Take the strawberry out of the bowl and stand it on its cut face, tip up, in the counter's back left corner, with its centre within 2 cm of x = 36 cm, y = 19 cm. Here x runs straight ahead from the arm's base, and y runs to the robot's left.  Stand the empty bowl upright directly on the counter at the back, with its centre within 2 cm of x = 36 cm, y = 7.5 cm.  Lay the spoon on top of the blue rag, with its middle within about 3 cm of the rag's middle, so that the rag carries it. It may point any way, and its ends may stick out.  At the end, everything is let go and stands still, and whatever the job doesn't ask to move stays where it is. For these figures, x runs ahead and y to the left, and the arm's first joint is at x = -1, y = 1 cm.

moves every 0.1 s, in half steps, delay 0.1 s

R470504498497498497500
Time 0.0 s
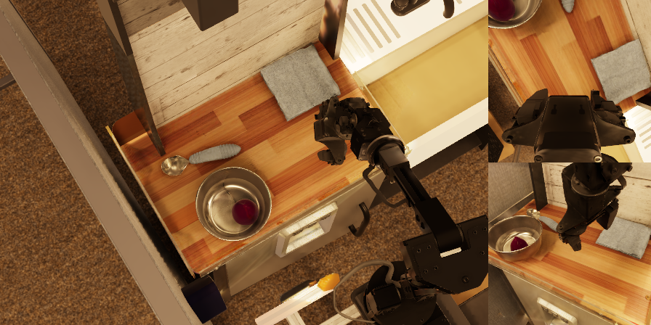C571 R529818370476595519508521403048

R441510497495494491500
R447510497495490491500
R442512494493488492500
R434514497493490490500
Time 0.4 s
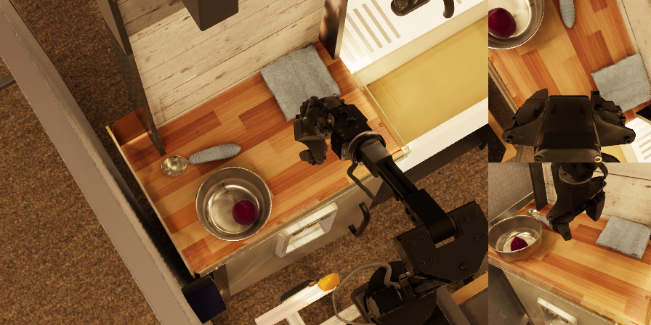C571 R521818370478596517508519402048

R429514494493488490500
R429516492493488490500
R425516493494490487500
R429516494495490489500
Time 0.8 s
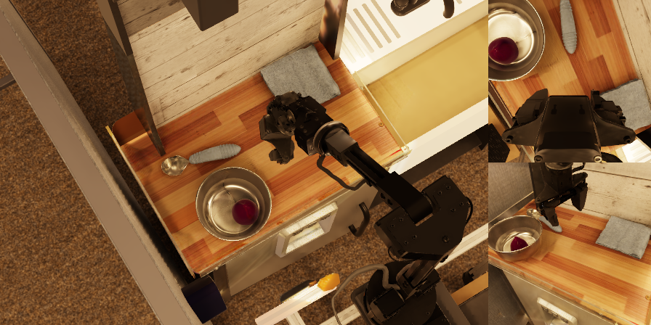C571 R507820370484598511512513402048

R427516492495488489500
R425516493492490488500
R429516494495490489500
R431524493495490489500
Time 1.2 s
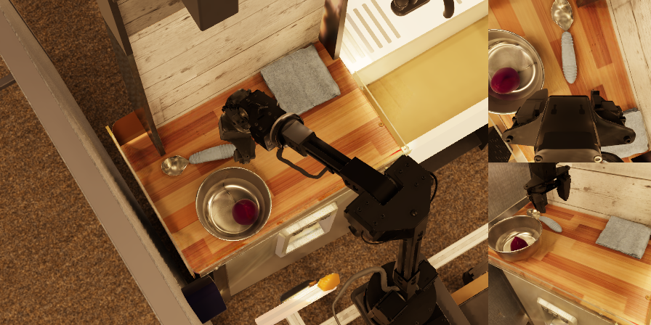C571 R495821369488599506517508402048

R433528493494492487500
R438530493495492489500
R460524493498492492500
R475530495498494492500
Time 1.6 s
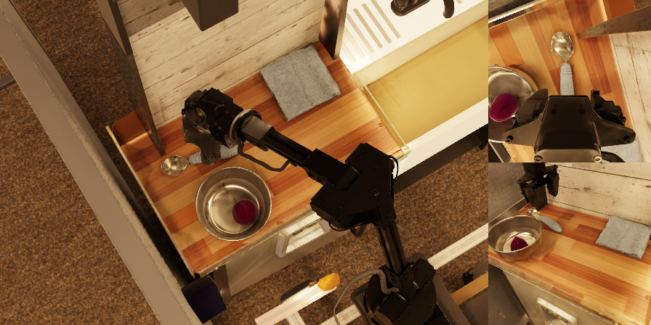C571 R482825369494600502521503402048

R484534496498496492500
R486536496498496492500
R490532495498496492500
R489526497498496494500
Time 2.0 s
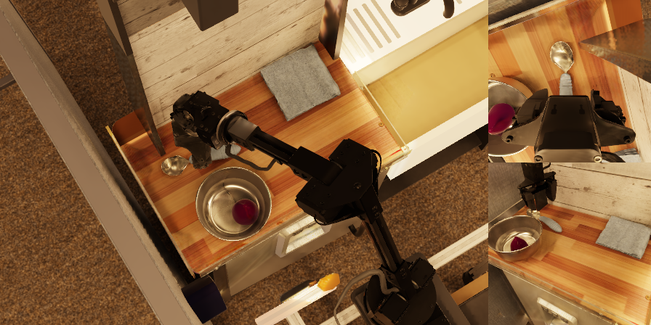C571 R480829369496600500521501402048

R491524497500496494500
R494520495500496494500
R494520493
R496520495
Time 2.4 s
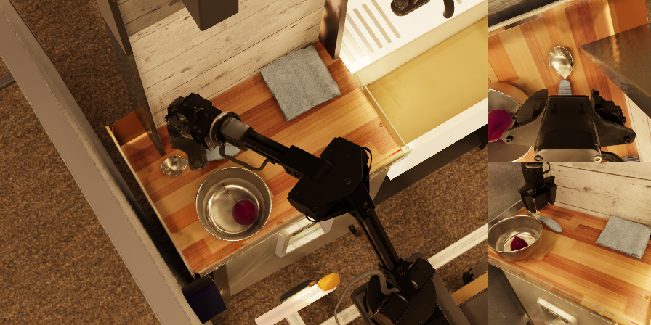C571 R479832369498600499522500402048

R499522496
R499518496
R497512497
R498508499
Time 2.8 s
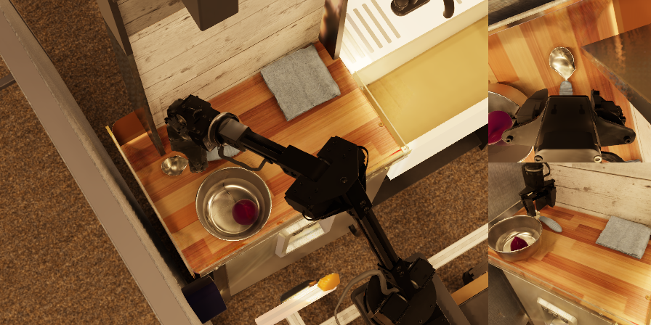C571 R479834368499600498522498402048

R497508497
R497508497
R497508497
R497506497
R499504498
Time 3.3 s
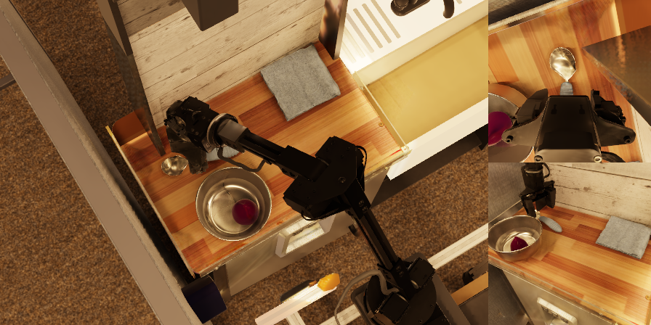C571 R479834368500600499523499403048

hold
hold
hold
R499516504
R498532507
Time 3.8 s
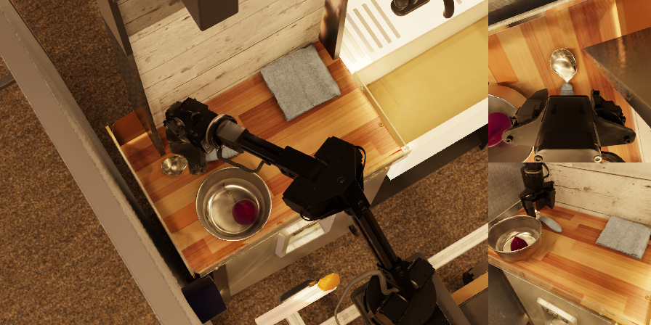C571 R479835368500600499523499403048

R500534506
R500528506
R500514506501500502464
R499504504501500502464
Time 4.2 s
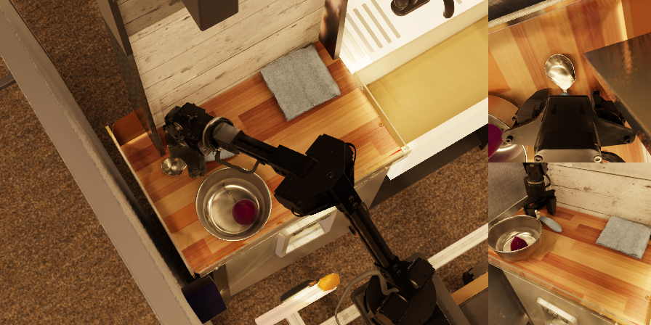C571 R478841369501600499523499403036

R501498504500500500477
R503498503500498500494
R501498504500500500494
R501498504500500500494
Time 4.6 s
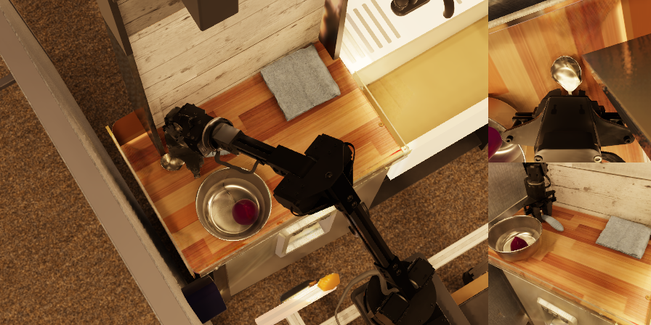C571 R478841369500600499523499403019

R499466504500500500504
R495436506
R495448506
R495474506
R502494501
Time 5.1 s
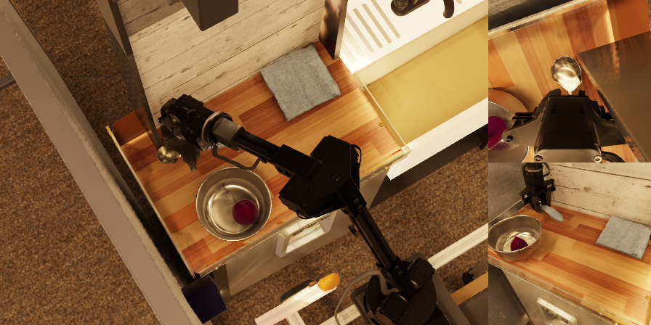C571 R477834369500600499523500403019

R502496499
R502496499
hold
hold
hold
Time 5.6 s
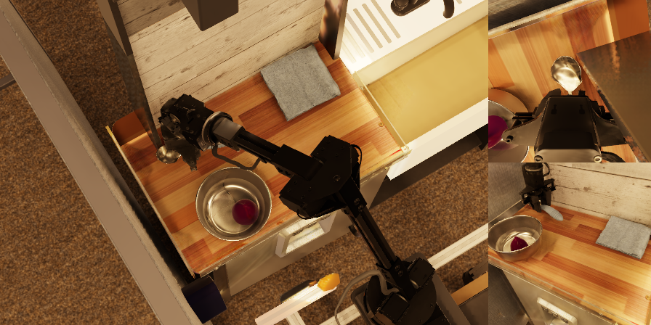C571 R477834369500600499523499403019

hold
R525496515500484500500
R551494531500470500500
R542494529501480502500
R548494534501484502500
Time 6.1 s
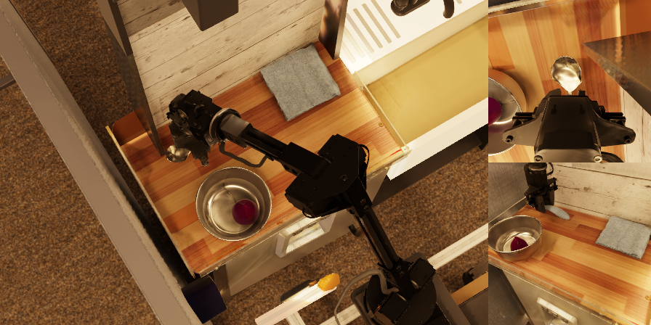C571 R483833373501600499536498407019

R557496537501470502500
R542496529501480502500
R548496534501484502500
R555494538501470502500
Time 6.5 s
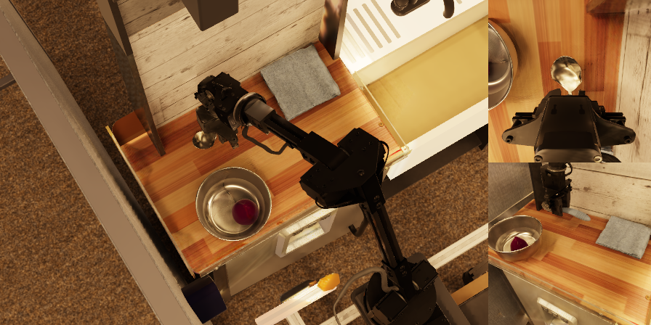C571 R492832378501600498554498416019

R542496529501480502500
R548496534501484502500
R554496536501470502500
R541496527501480502500
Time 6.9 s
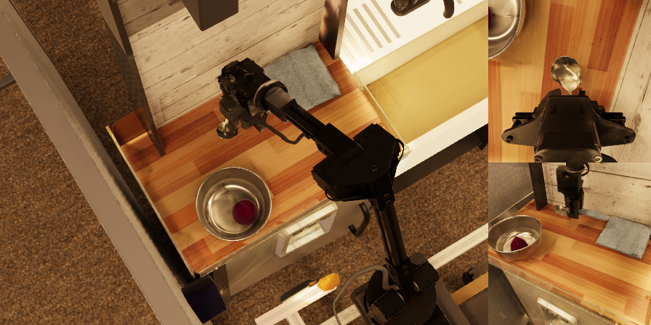C571 R501831383500600498571498429019

R549496533501484502500
R557496537501470502500
R544496529502482501500
R549500531502484501500
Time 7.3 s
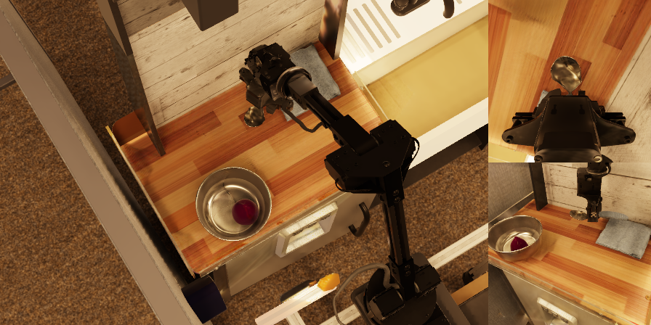C571 R510831390500600499580499439019

R556504535500470500500
R543504527500480500500
R541526525500482500500
R534542523501472502500
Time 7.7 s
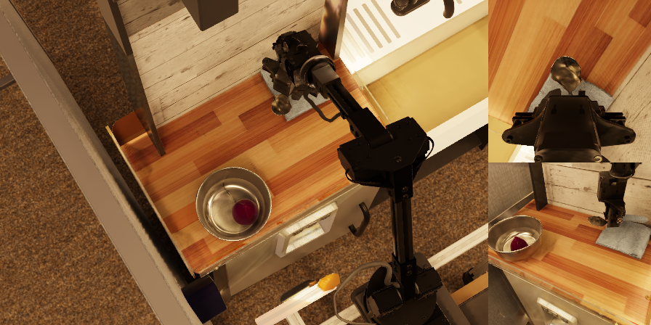C571 R518831394500600499590500456019

R521538515500482500500
R512532507
R504530505
R501522502501498502517
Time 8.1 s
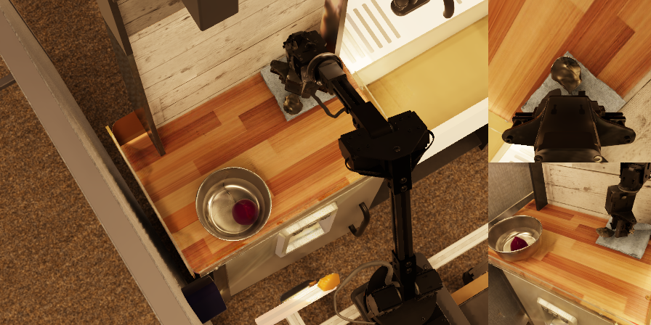C571 R521837396500600499593500463019

R502514499500498500517
R502506501500500500512
R501504502
R502504501
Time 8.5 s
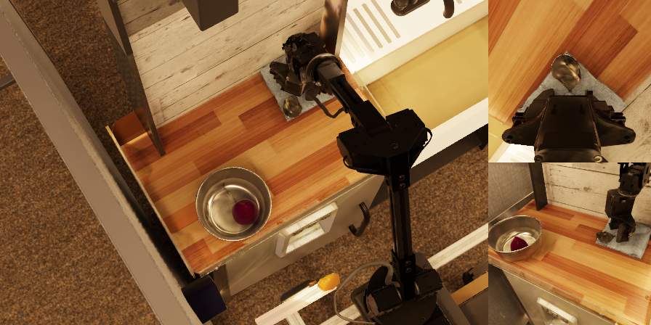C571 R521838396500600499593500464035

R502506501
R502504501
R501470504
R500434506
R499446504
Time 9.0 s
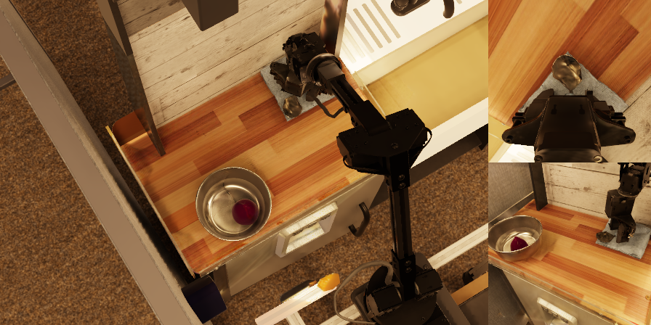C571 R521835396500600497593498464035

R498470507
R500492500
hold
hold
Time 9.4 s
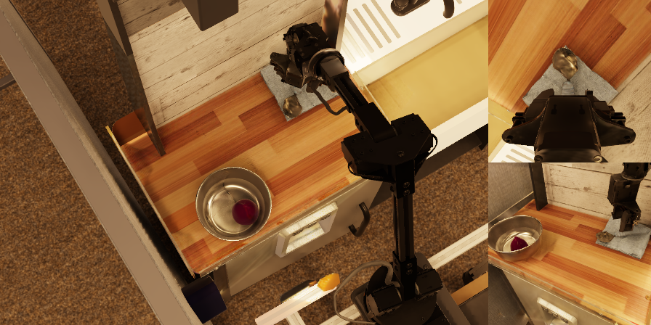C571 R520831397499600500593501464035

hold
hold
hold
hold
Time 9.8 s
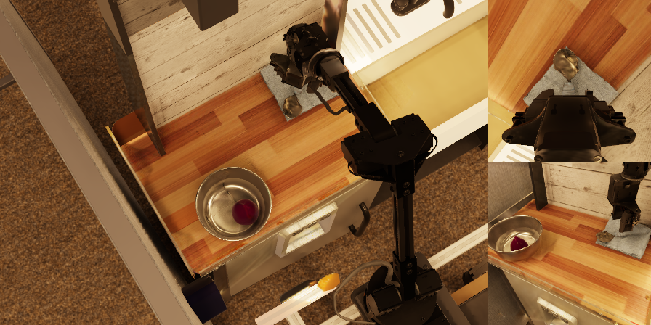C571 R521831397499600499593500464035

R492498479498516501514
R483496457496532501514
R478490446499538502508
R471490444499536502500
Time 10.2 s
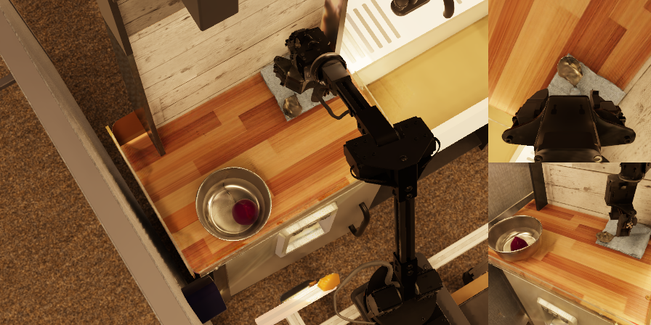C571 R521830391500600497585498447047

R464490442499534504500
R465490444500536506500
R468490443499536504500
R469490445499536504500
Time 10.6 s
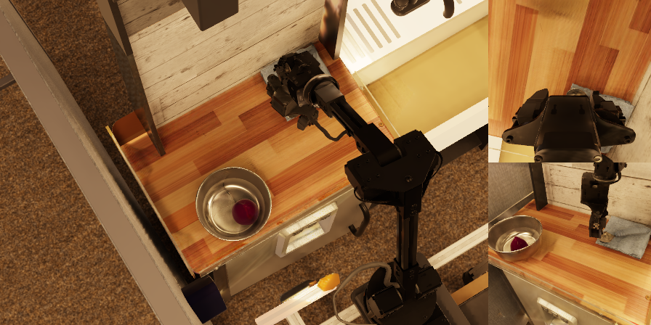C571 R517829382499600496570498428048

R468492443498536507500
R468492443498536507500
R468490443500536506500
R468490443502536506500
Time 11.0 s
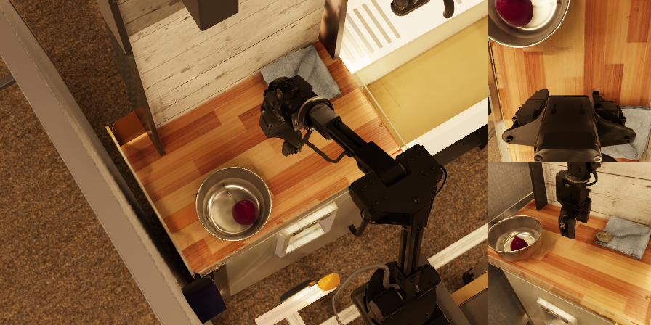C571 R512828370495600495544498410048

R470490442500536506500
R468490443500536506500
R470490442500536506500
R470492440500534506500
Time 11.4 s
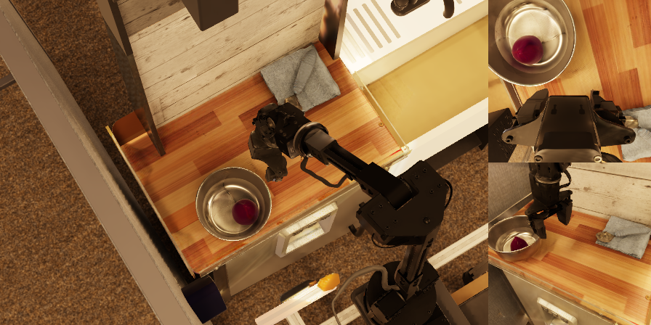C571 R507826360492600497517499402048

R470492442502534506500
R472494448502530506500
R480496460502518506500
R484500467501516504500
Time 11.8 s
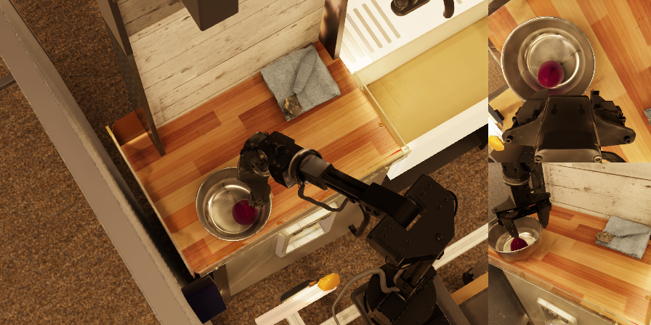C571 R503825352489599499497499400048

R485502471501518504500
R486504473501514504500
R489504476501512502500
R490502480501510502500
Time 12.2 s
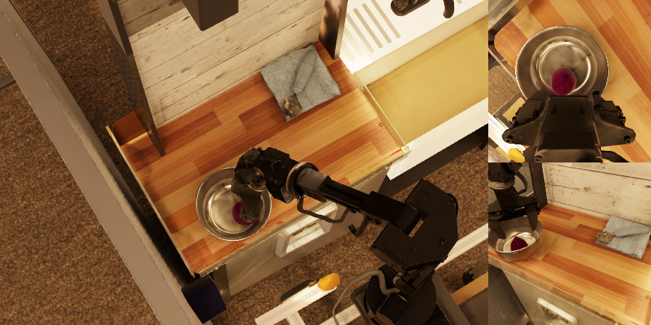C571 R501826347487599501484499401048

R492502488
R494506493
R496512495
R498516494
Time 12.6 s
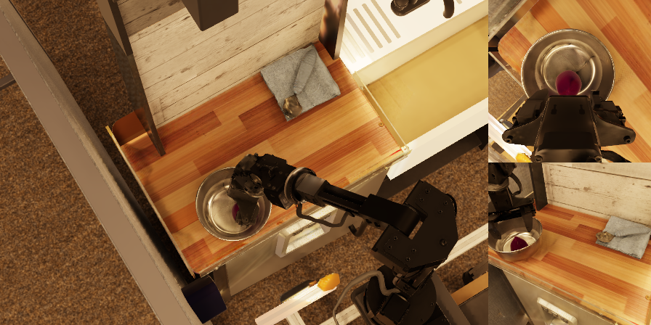C571 R500826346486599502481499402048

R499512496
R498508494
R496504495
R498502494
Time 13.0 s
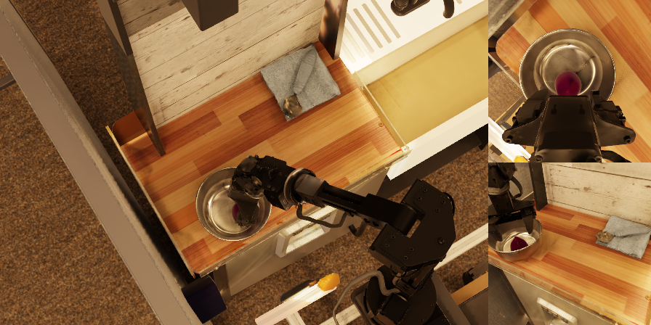C571 R500827346486599502482499402048

R498502494
R497502497
R499504496
hold
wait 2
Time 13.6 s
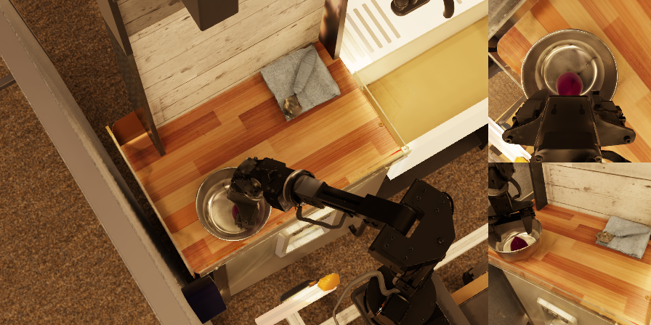C571 R500828345486599502482500402048

hold
R498528501501502502500
R498558501
R501560498
R501546498
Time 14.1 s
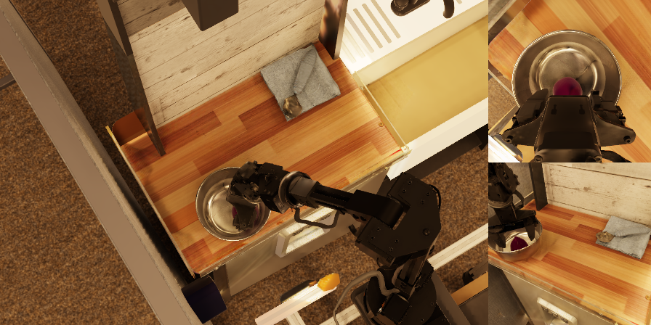C571 R500836346486599503479500402048

R499522498498498499478
R501508498498498499478
R500500500500498500487
R500500500500498500492
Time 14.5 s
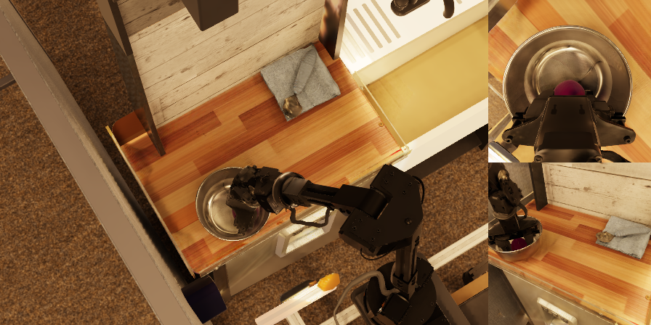C571 R499839346486599503479500402034

R500500500500498500493
R500500500500498500493
R500472500
R498446501
R495420504
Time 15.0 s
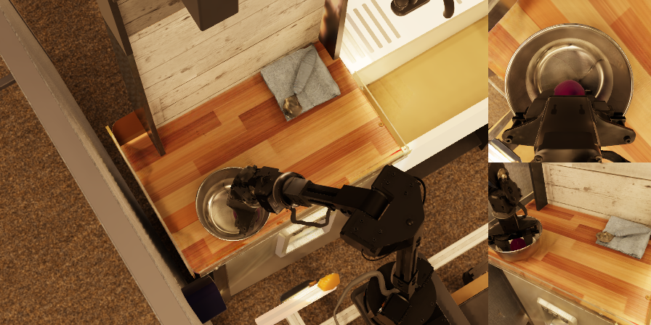C571 R500836344488599500480498402034

R490404509
R492436507
R495472506
R499492502
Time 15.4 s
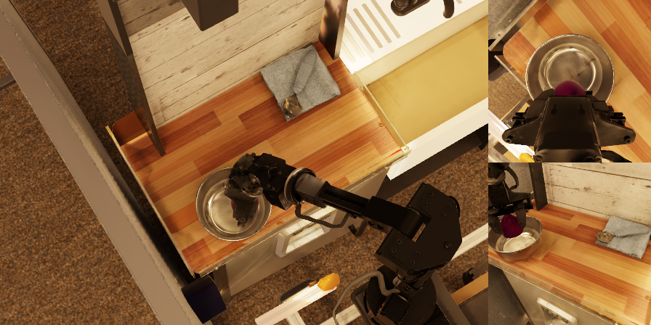C571 R499824345485599502481499402034

R501496502
hold
R501496502
hold
hold
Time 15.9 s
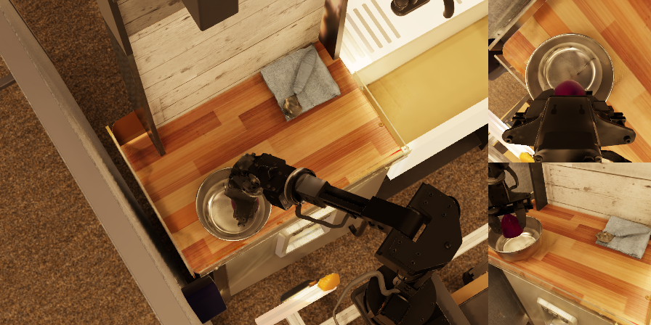C571 R499824345486599502481499402034

hold
R474498516501514502490
R448496530501530502490
R436498536501532502490
R437504533500532500490
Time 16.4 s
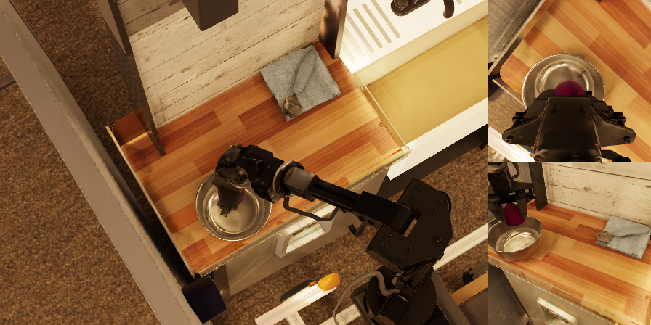C571 R491821351484599505464499407033

R462506520500518500490
R462506520500520500504
R448502528500530500500
R460504520500518500490
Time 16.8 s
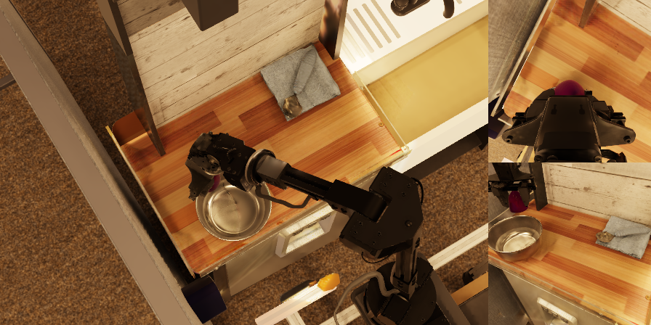C571 R481821356484598509446499416033

R462514520500518500490
R450520527500530500490
R448540528500534500490
R460562520500532500504
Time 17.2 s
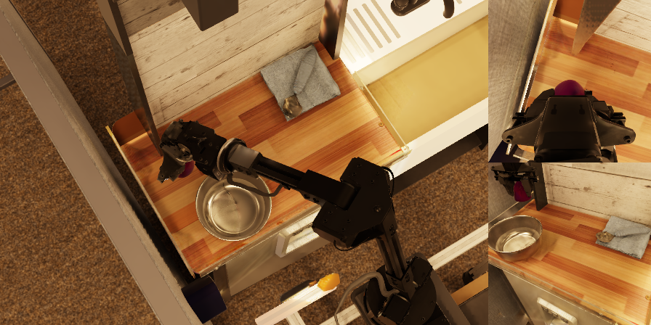C571 R472823361485598513431499428033

R476574511500532500490
R489576505502530501493
R498560499502516499493
R499544496499502498493
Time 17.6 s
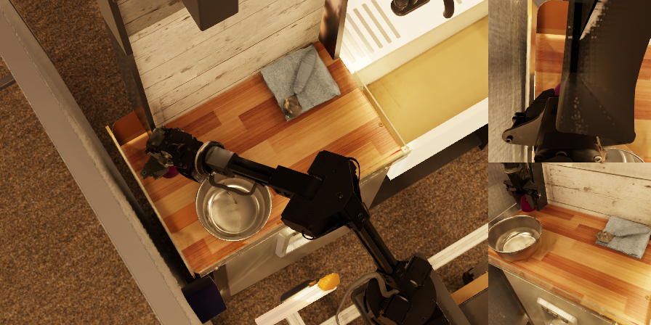C571 R469835363488598517418499443033

R501524498498500499516
R502514499499500498516
R502506499500500500511
R502506499
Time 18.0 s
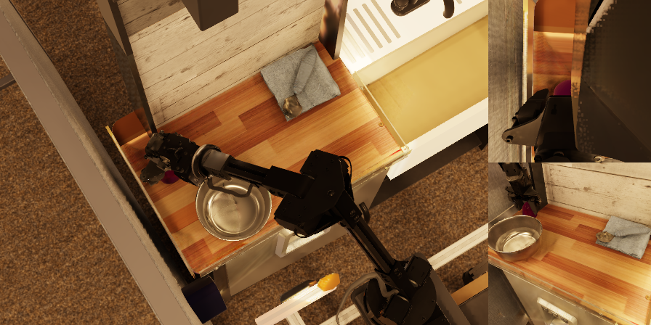C571 R469837363488598516418500443047

R502508499
R502508499
R502506499
R504484499
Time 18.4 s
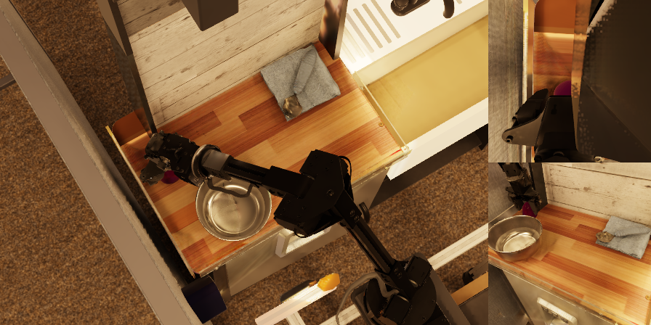C571 R469838363488598516418500443048

R504462499
R502442499
R502426499
R500448500
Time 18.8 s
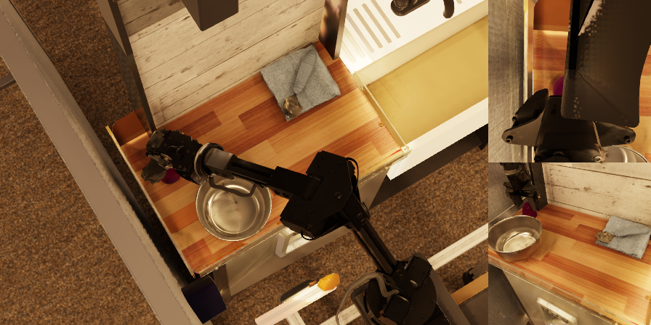C571 R471831362490598516417501444048

R496476501
R498492501
R499494498
R499496498
R499494498
R500496500
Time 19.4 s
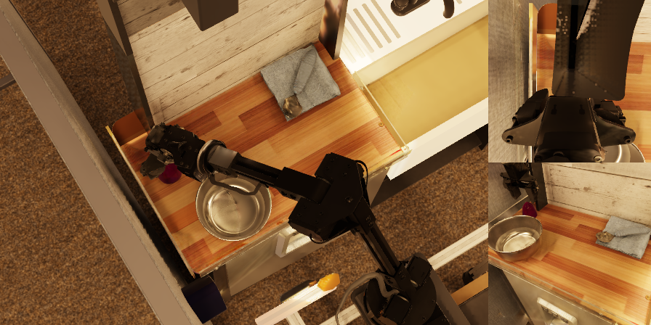C571 R470828363489598516417500444048

hold
hold
hold
R509494483500512492485
R520494463497526482485
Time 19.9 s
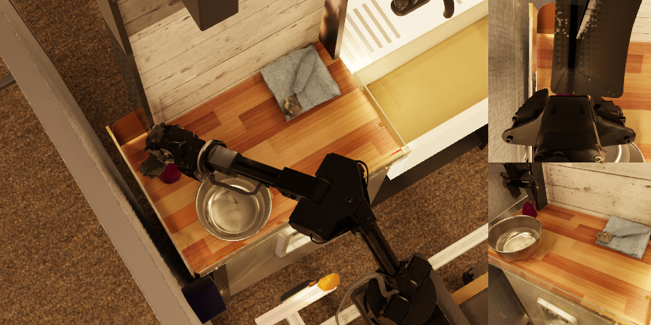C571 R471827362492598515415501447042

R521492452496530480490
R523494451496528480500
R526494453496528478500
R524496460494526481500
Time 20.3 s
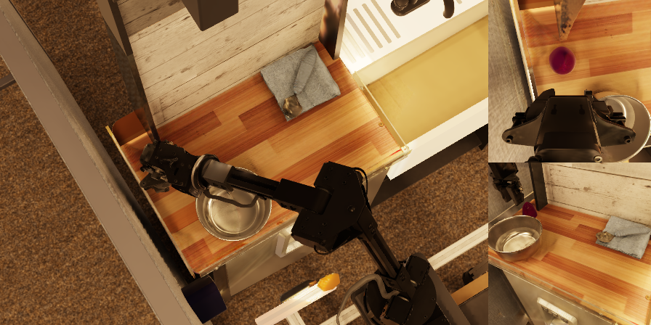C571 R475825353506599513408511463033

R517500472496516487500
R514502477497514490500
R516506476497516488500
R515508479497514488500
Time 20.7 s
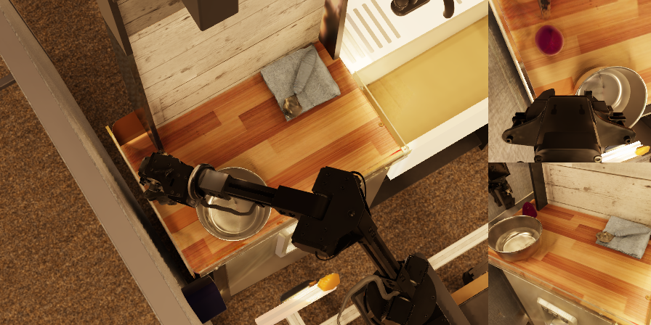C571 R479825348518598508405520476033

R511506482496512493500
R512508484496512493500
R509508489496508495500
R506512492
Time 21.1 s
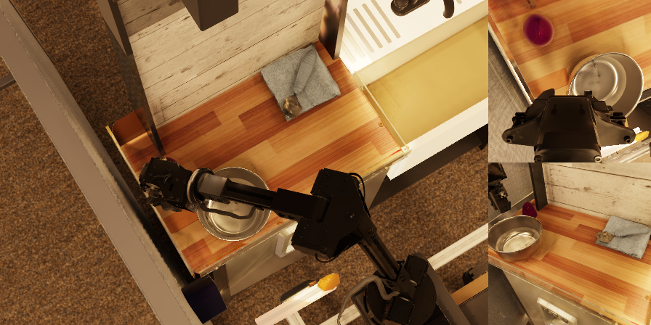C571 R480825345522597506405523481033

R505516496
R506520498
R503514497
R501512498
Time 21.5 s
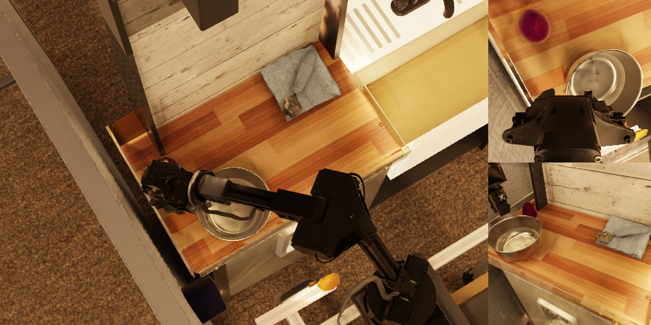C571 R481826345524597505405524480033

R501510498
R501508498
R501508498
R501508498
R500506500
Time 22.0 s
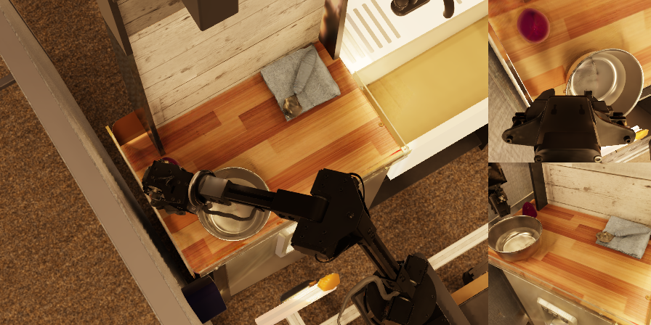C571 R482827345524597505405524481033

hold
hold
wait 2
R503522497
R508542493
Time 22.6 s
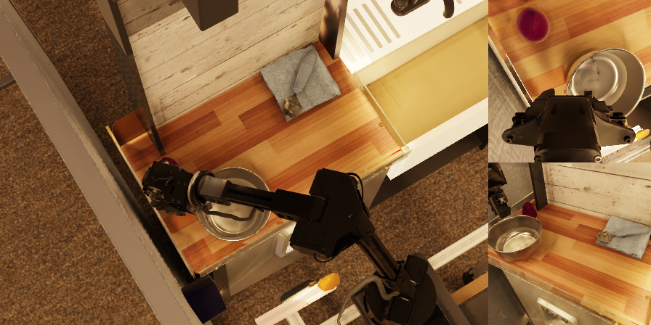C571 R481828345522597505404523482033

R510532493
R508522493
R505522496
R505516496499500498468
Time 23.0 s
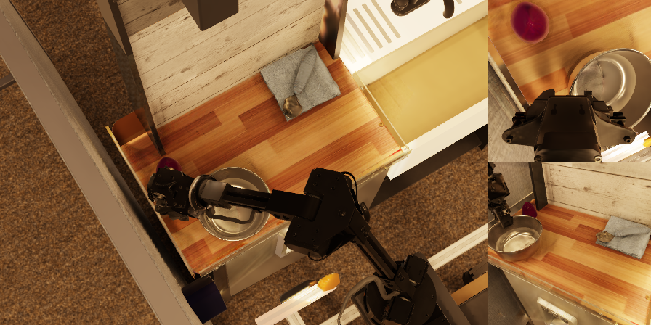C571 R483834344523597505405523482033

R503508497499500498468
R501502498499500498481
hold
hold
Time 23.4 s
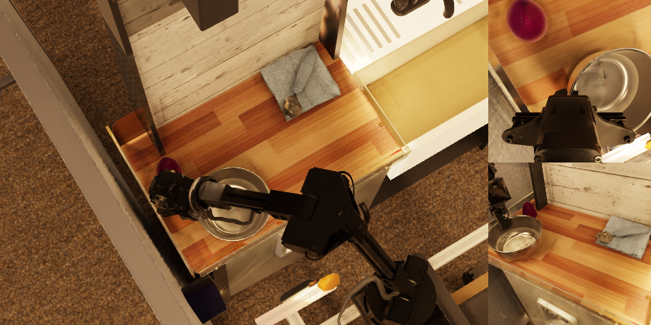C571 R483835344524597505405524482004

hold
R498468499
R494436502
R494450502
R493472504504498505497
R498490501
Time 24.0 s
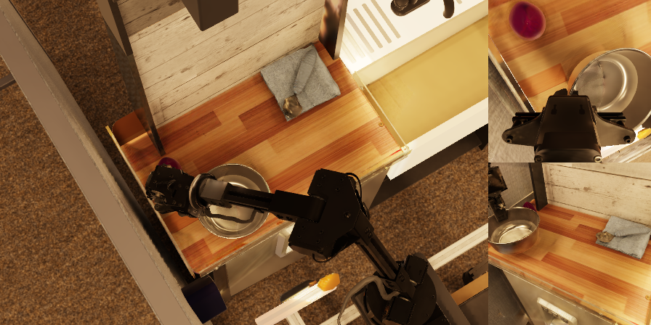C571 R483829343525597504405525483004

R500494500
R499494502
R499492502
R501494502
hold
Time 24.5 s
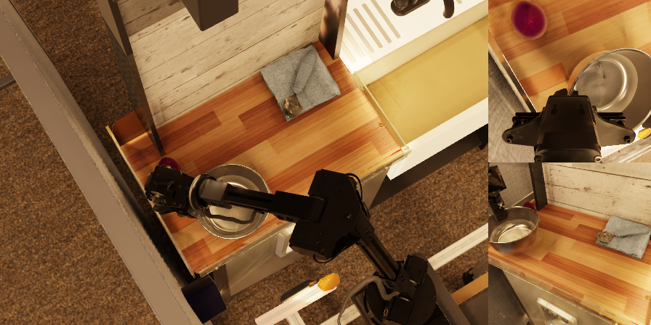C571 R482829343524597504405525482004

hold
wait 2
R504500522500484500497
R507502544500468500497
R508504556500462500497
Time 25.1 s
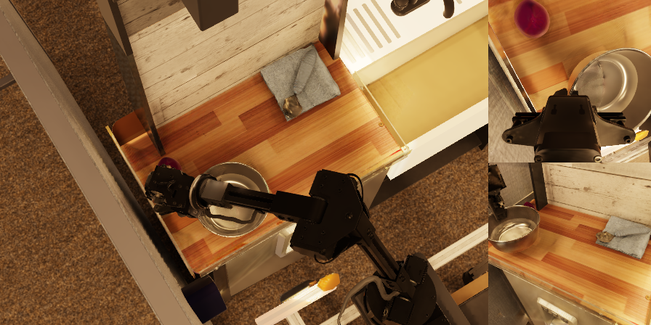C571 R483828344525597506408526470004

R510504564501464502497
R509504566501466502497
R510506564502466501497
R510510562502464501497
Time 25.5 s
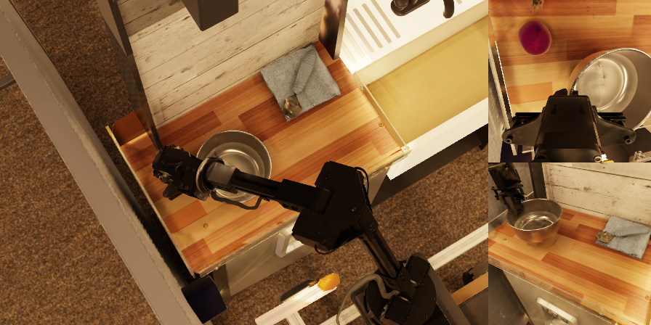C571 R484828356521597512419524446004

R510514562502464499497
R509522558502464499497
R510530553502464501497
R508534533500480500497
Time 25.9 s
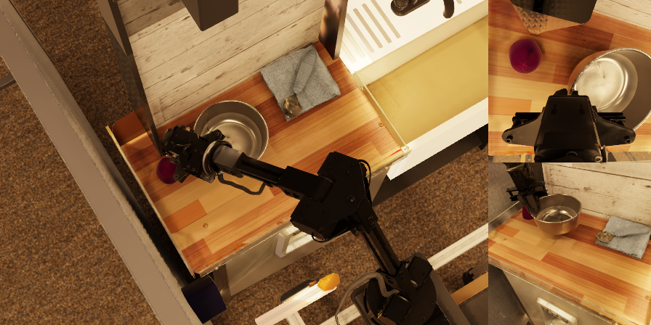C571 R485830364517597517434524429004

R507534517
R504524507500498500519
R504512505500498500519
R504506505502500499514
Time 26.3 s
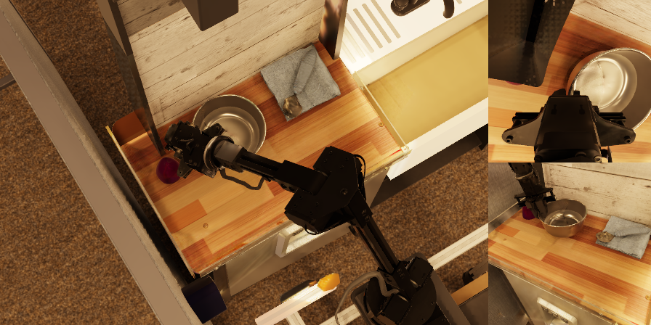C571 R485834367515597518438523425020

R504506505
R504506505
R504506505
R503504503
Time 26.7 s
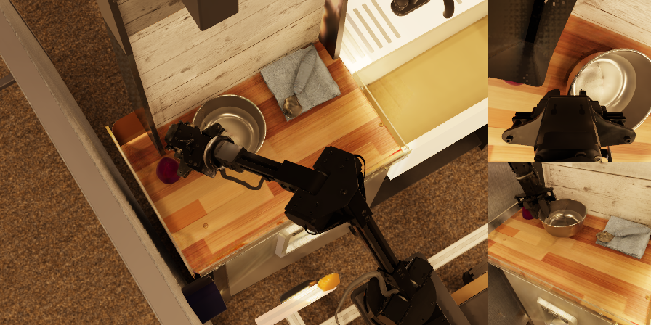C571 R485834367515597519438524425021

R496468495
R490430488
R504408463500500500527
R516398443501498504527
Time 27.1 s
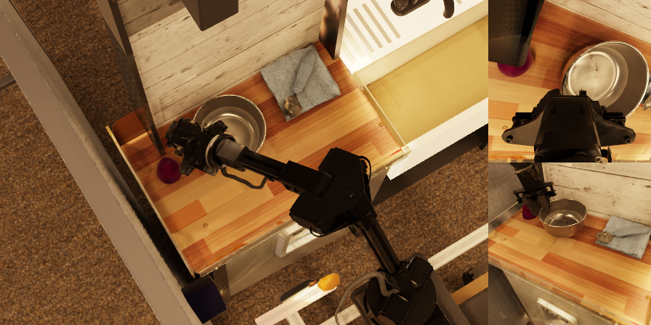C571 R487826367517597519437526427032

R513436452501496504516
R501476477
R498498492
R498500492
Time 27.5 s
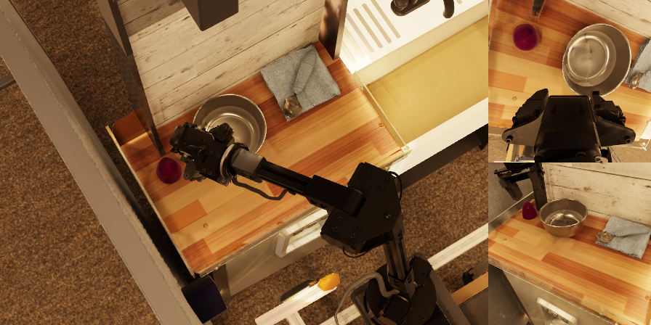C571 R489817361515597521439526425048

R498500492
R498500492
R496500495
hold
hold
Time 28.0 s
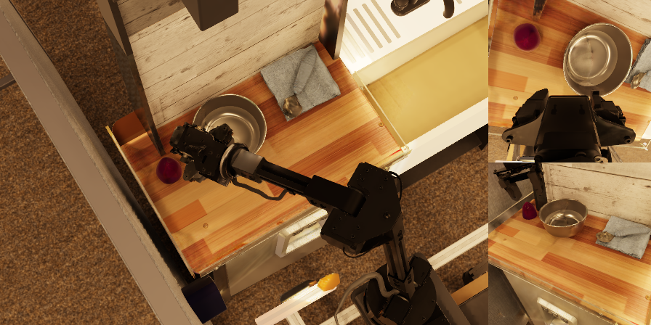C571 R488817361515597520439525425048

hold
hold
hold
hold
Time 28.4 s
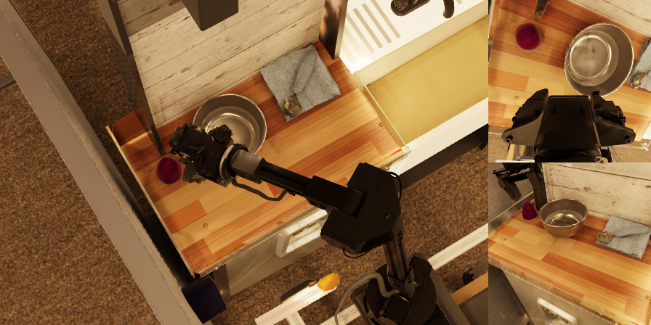C571 R488817361515597520439525425048

hold
hold
hold
hold
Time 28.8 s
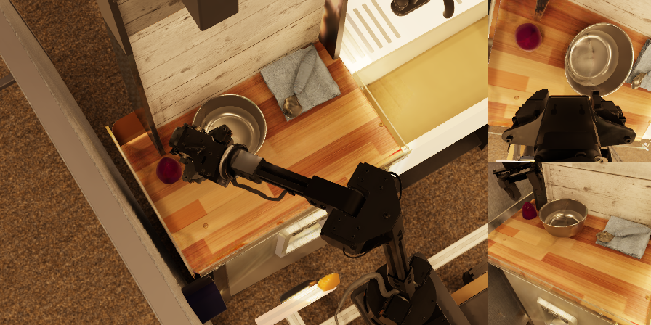C571 R488817361515597520439525425048

hold
hold
hold
hold
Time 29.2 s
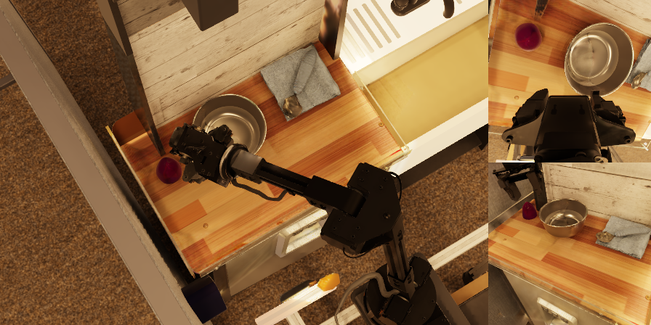C571 R488817361515597520439525425048

done
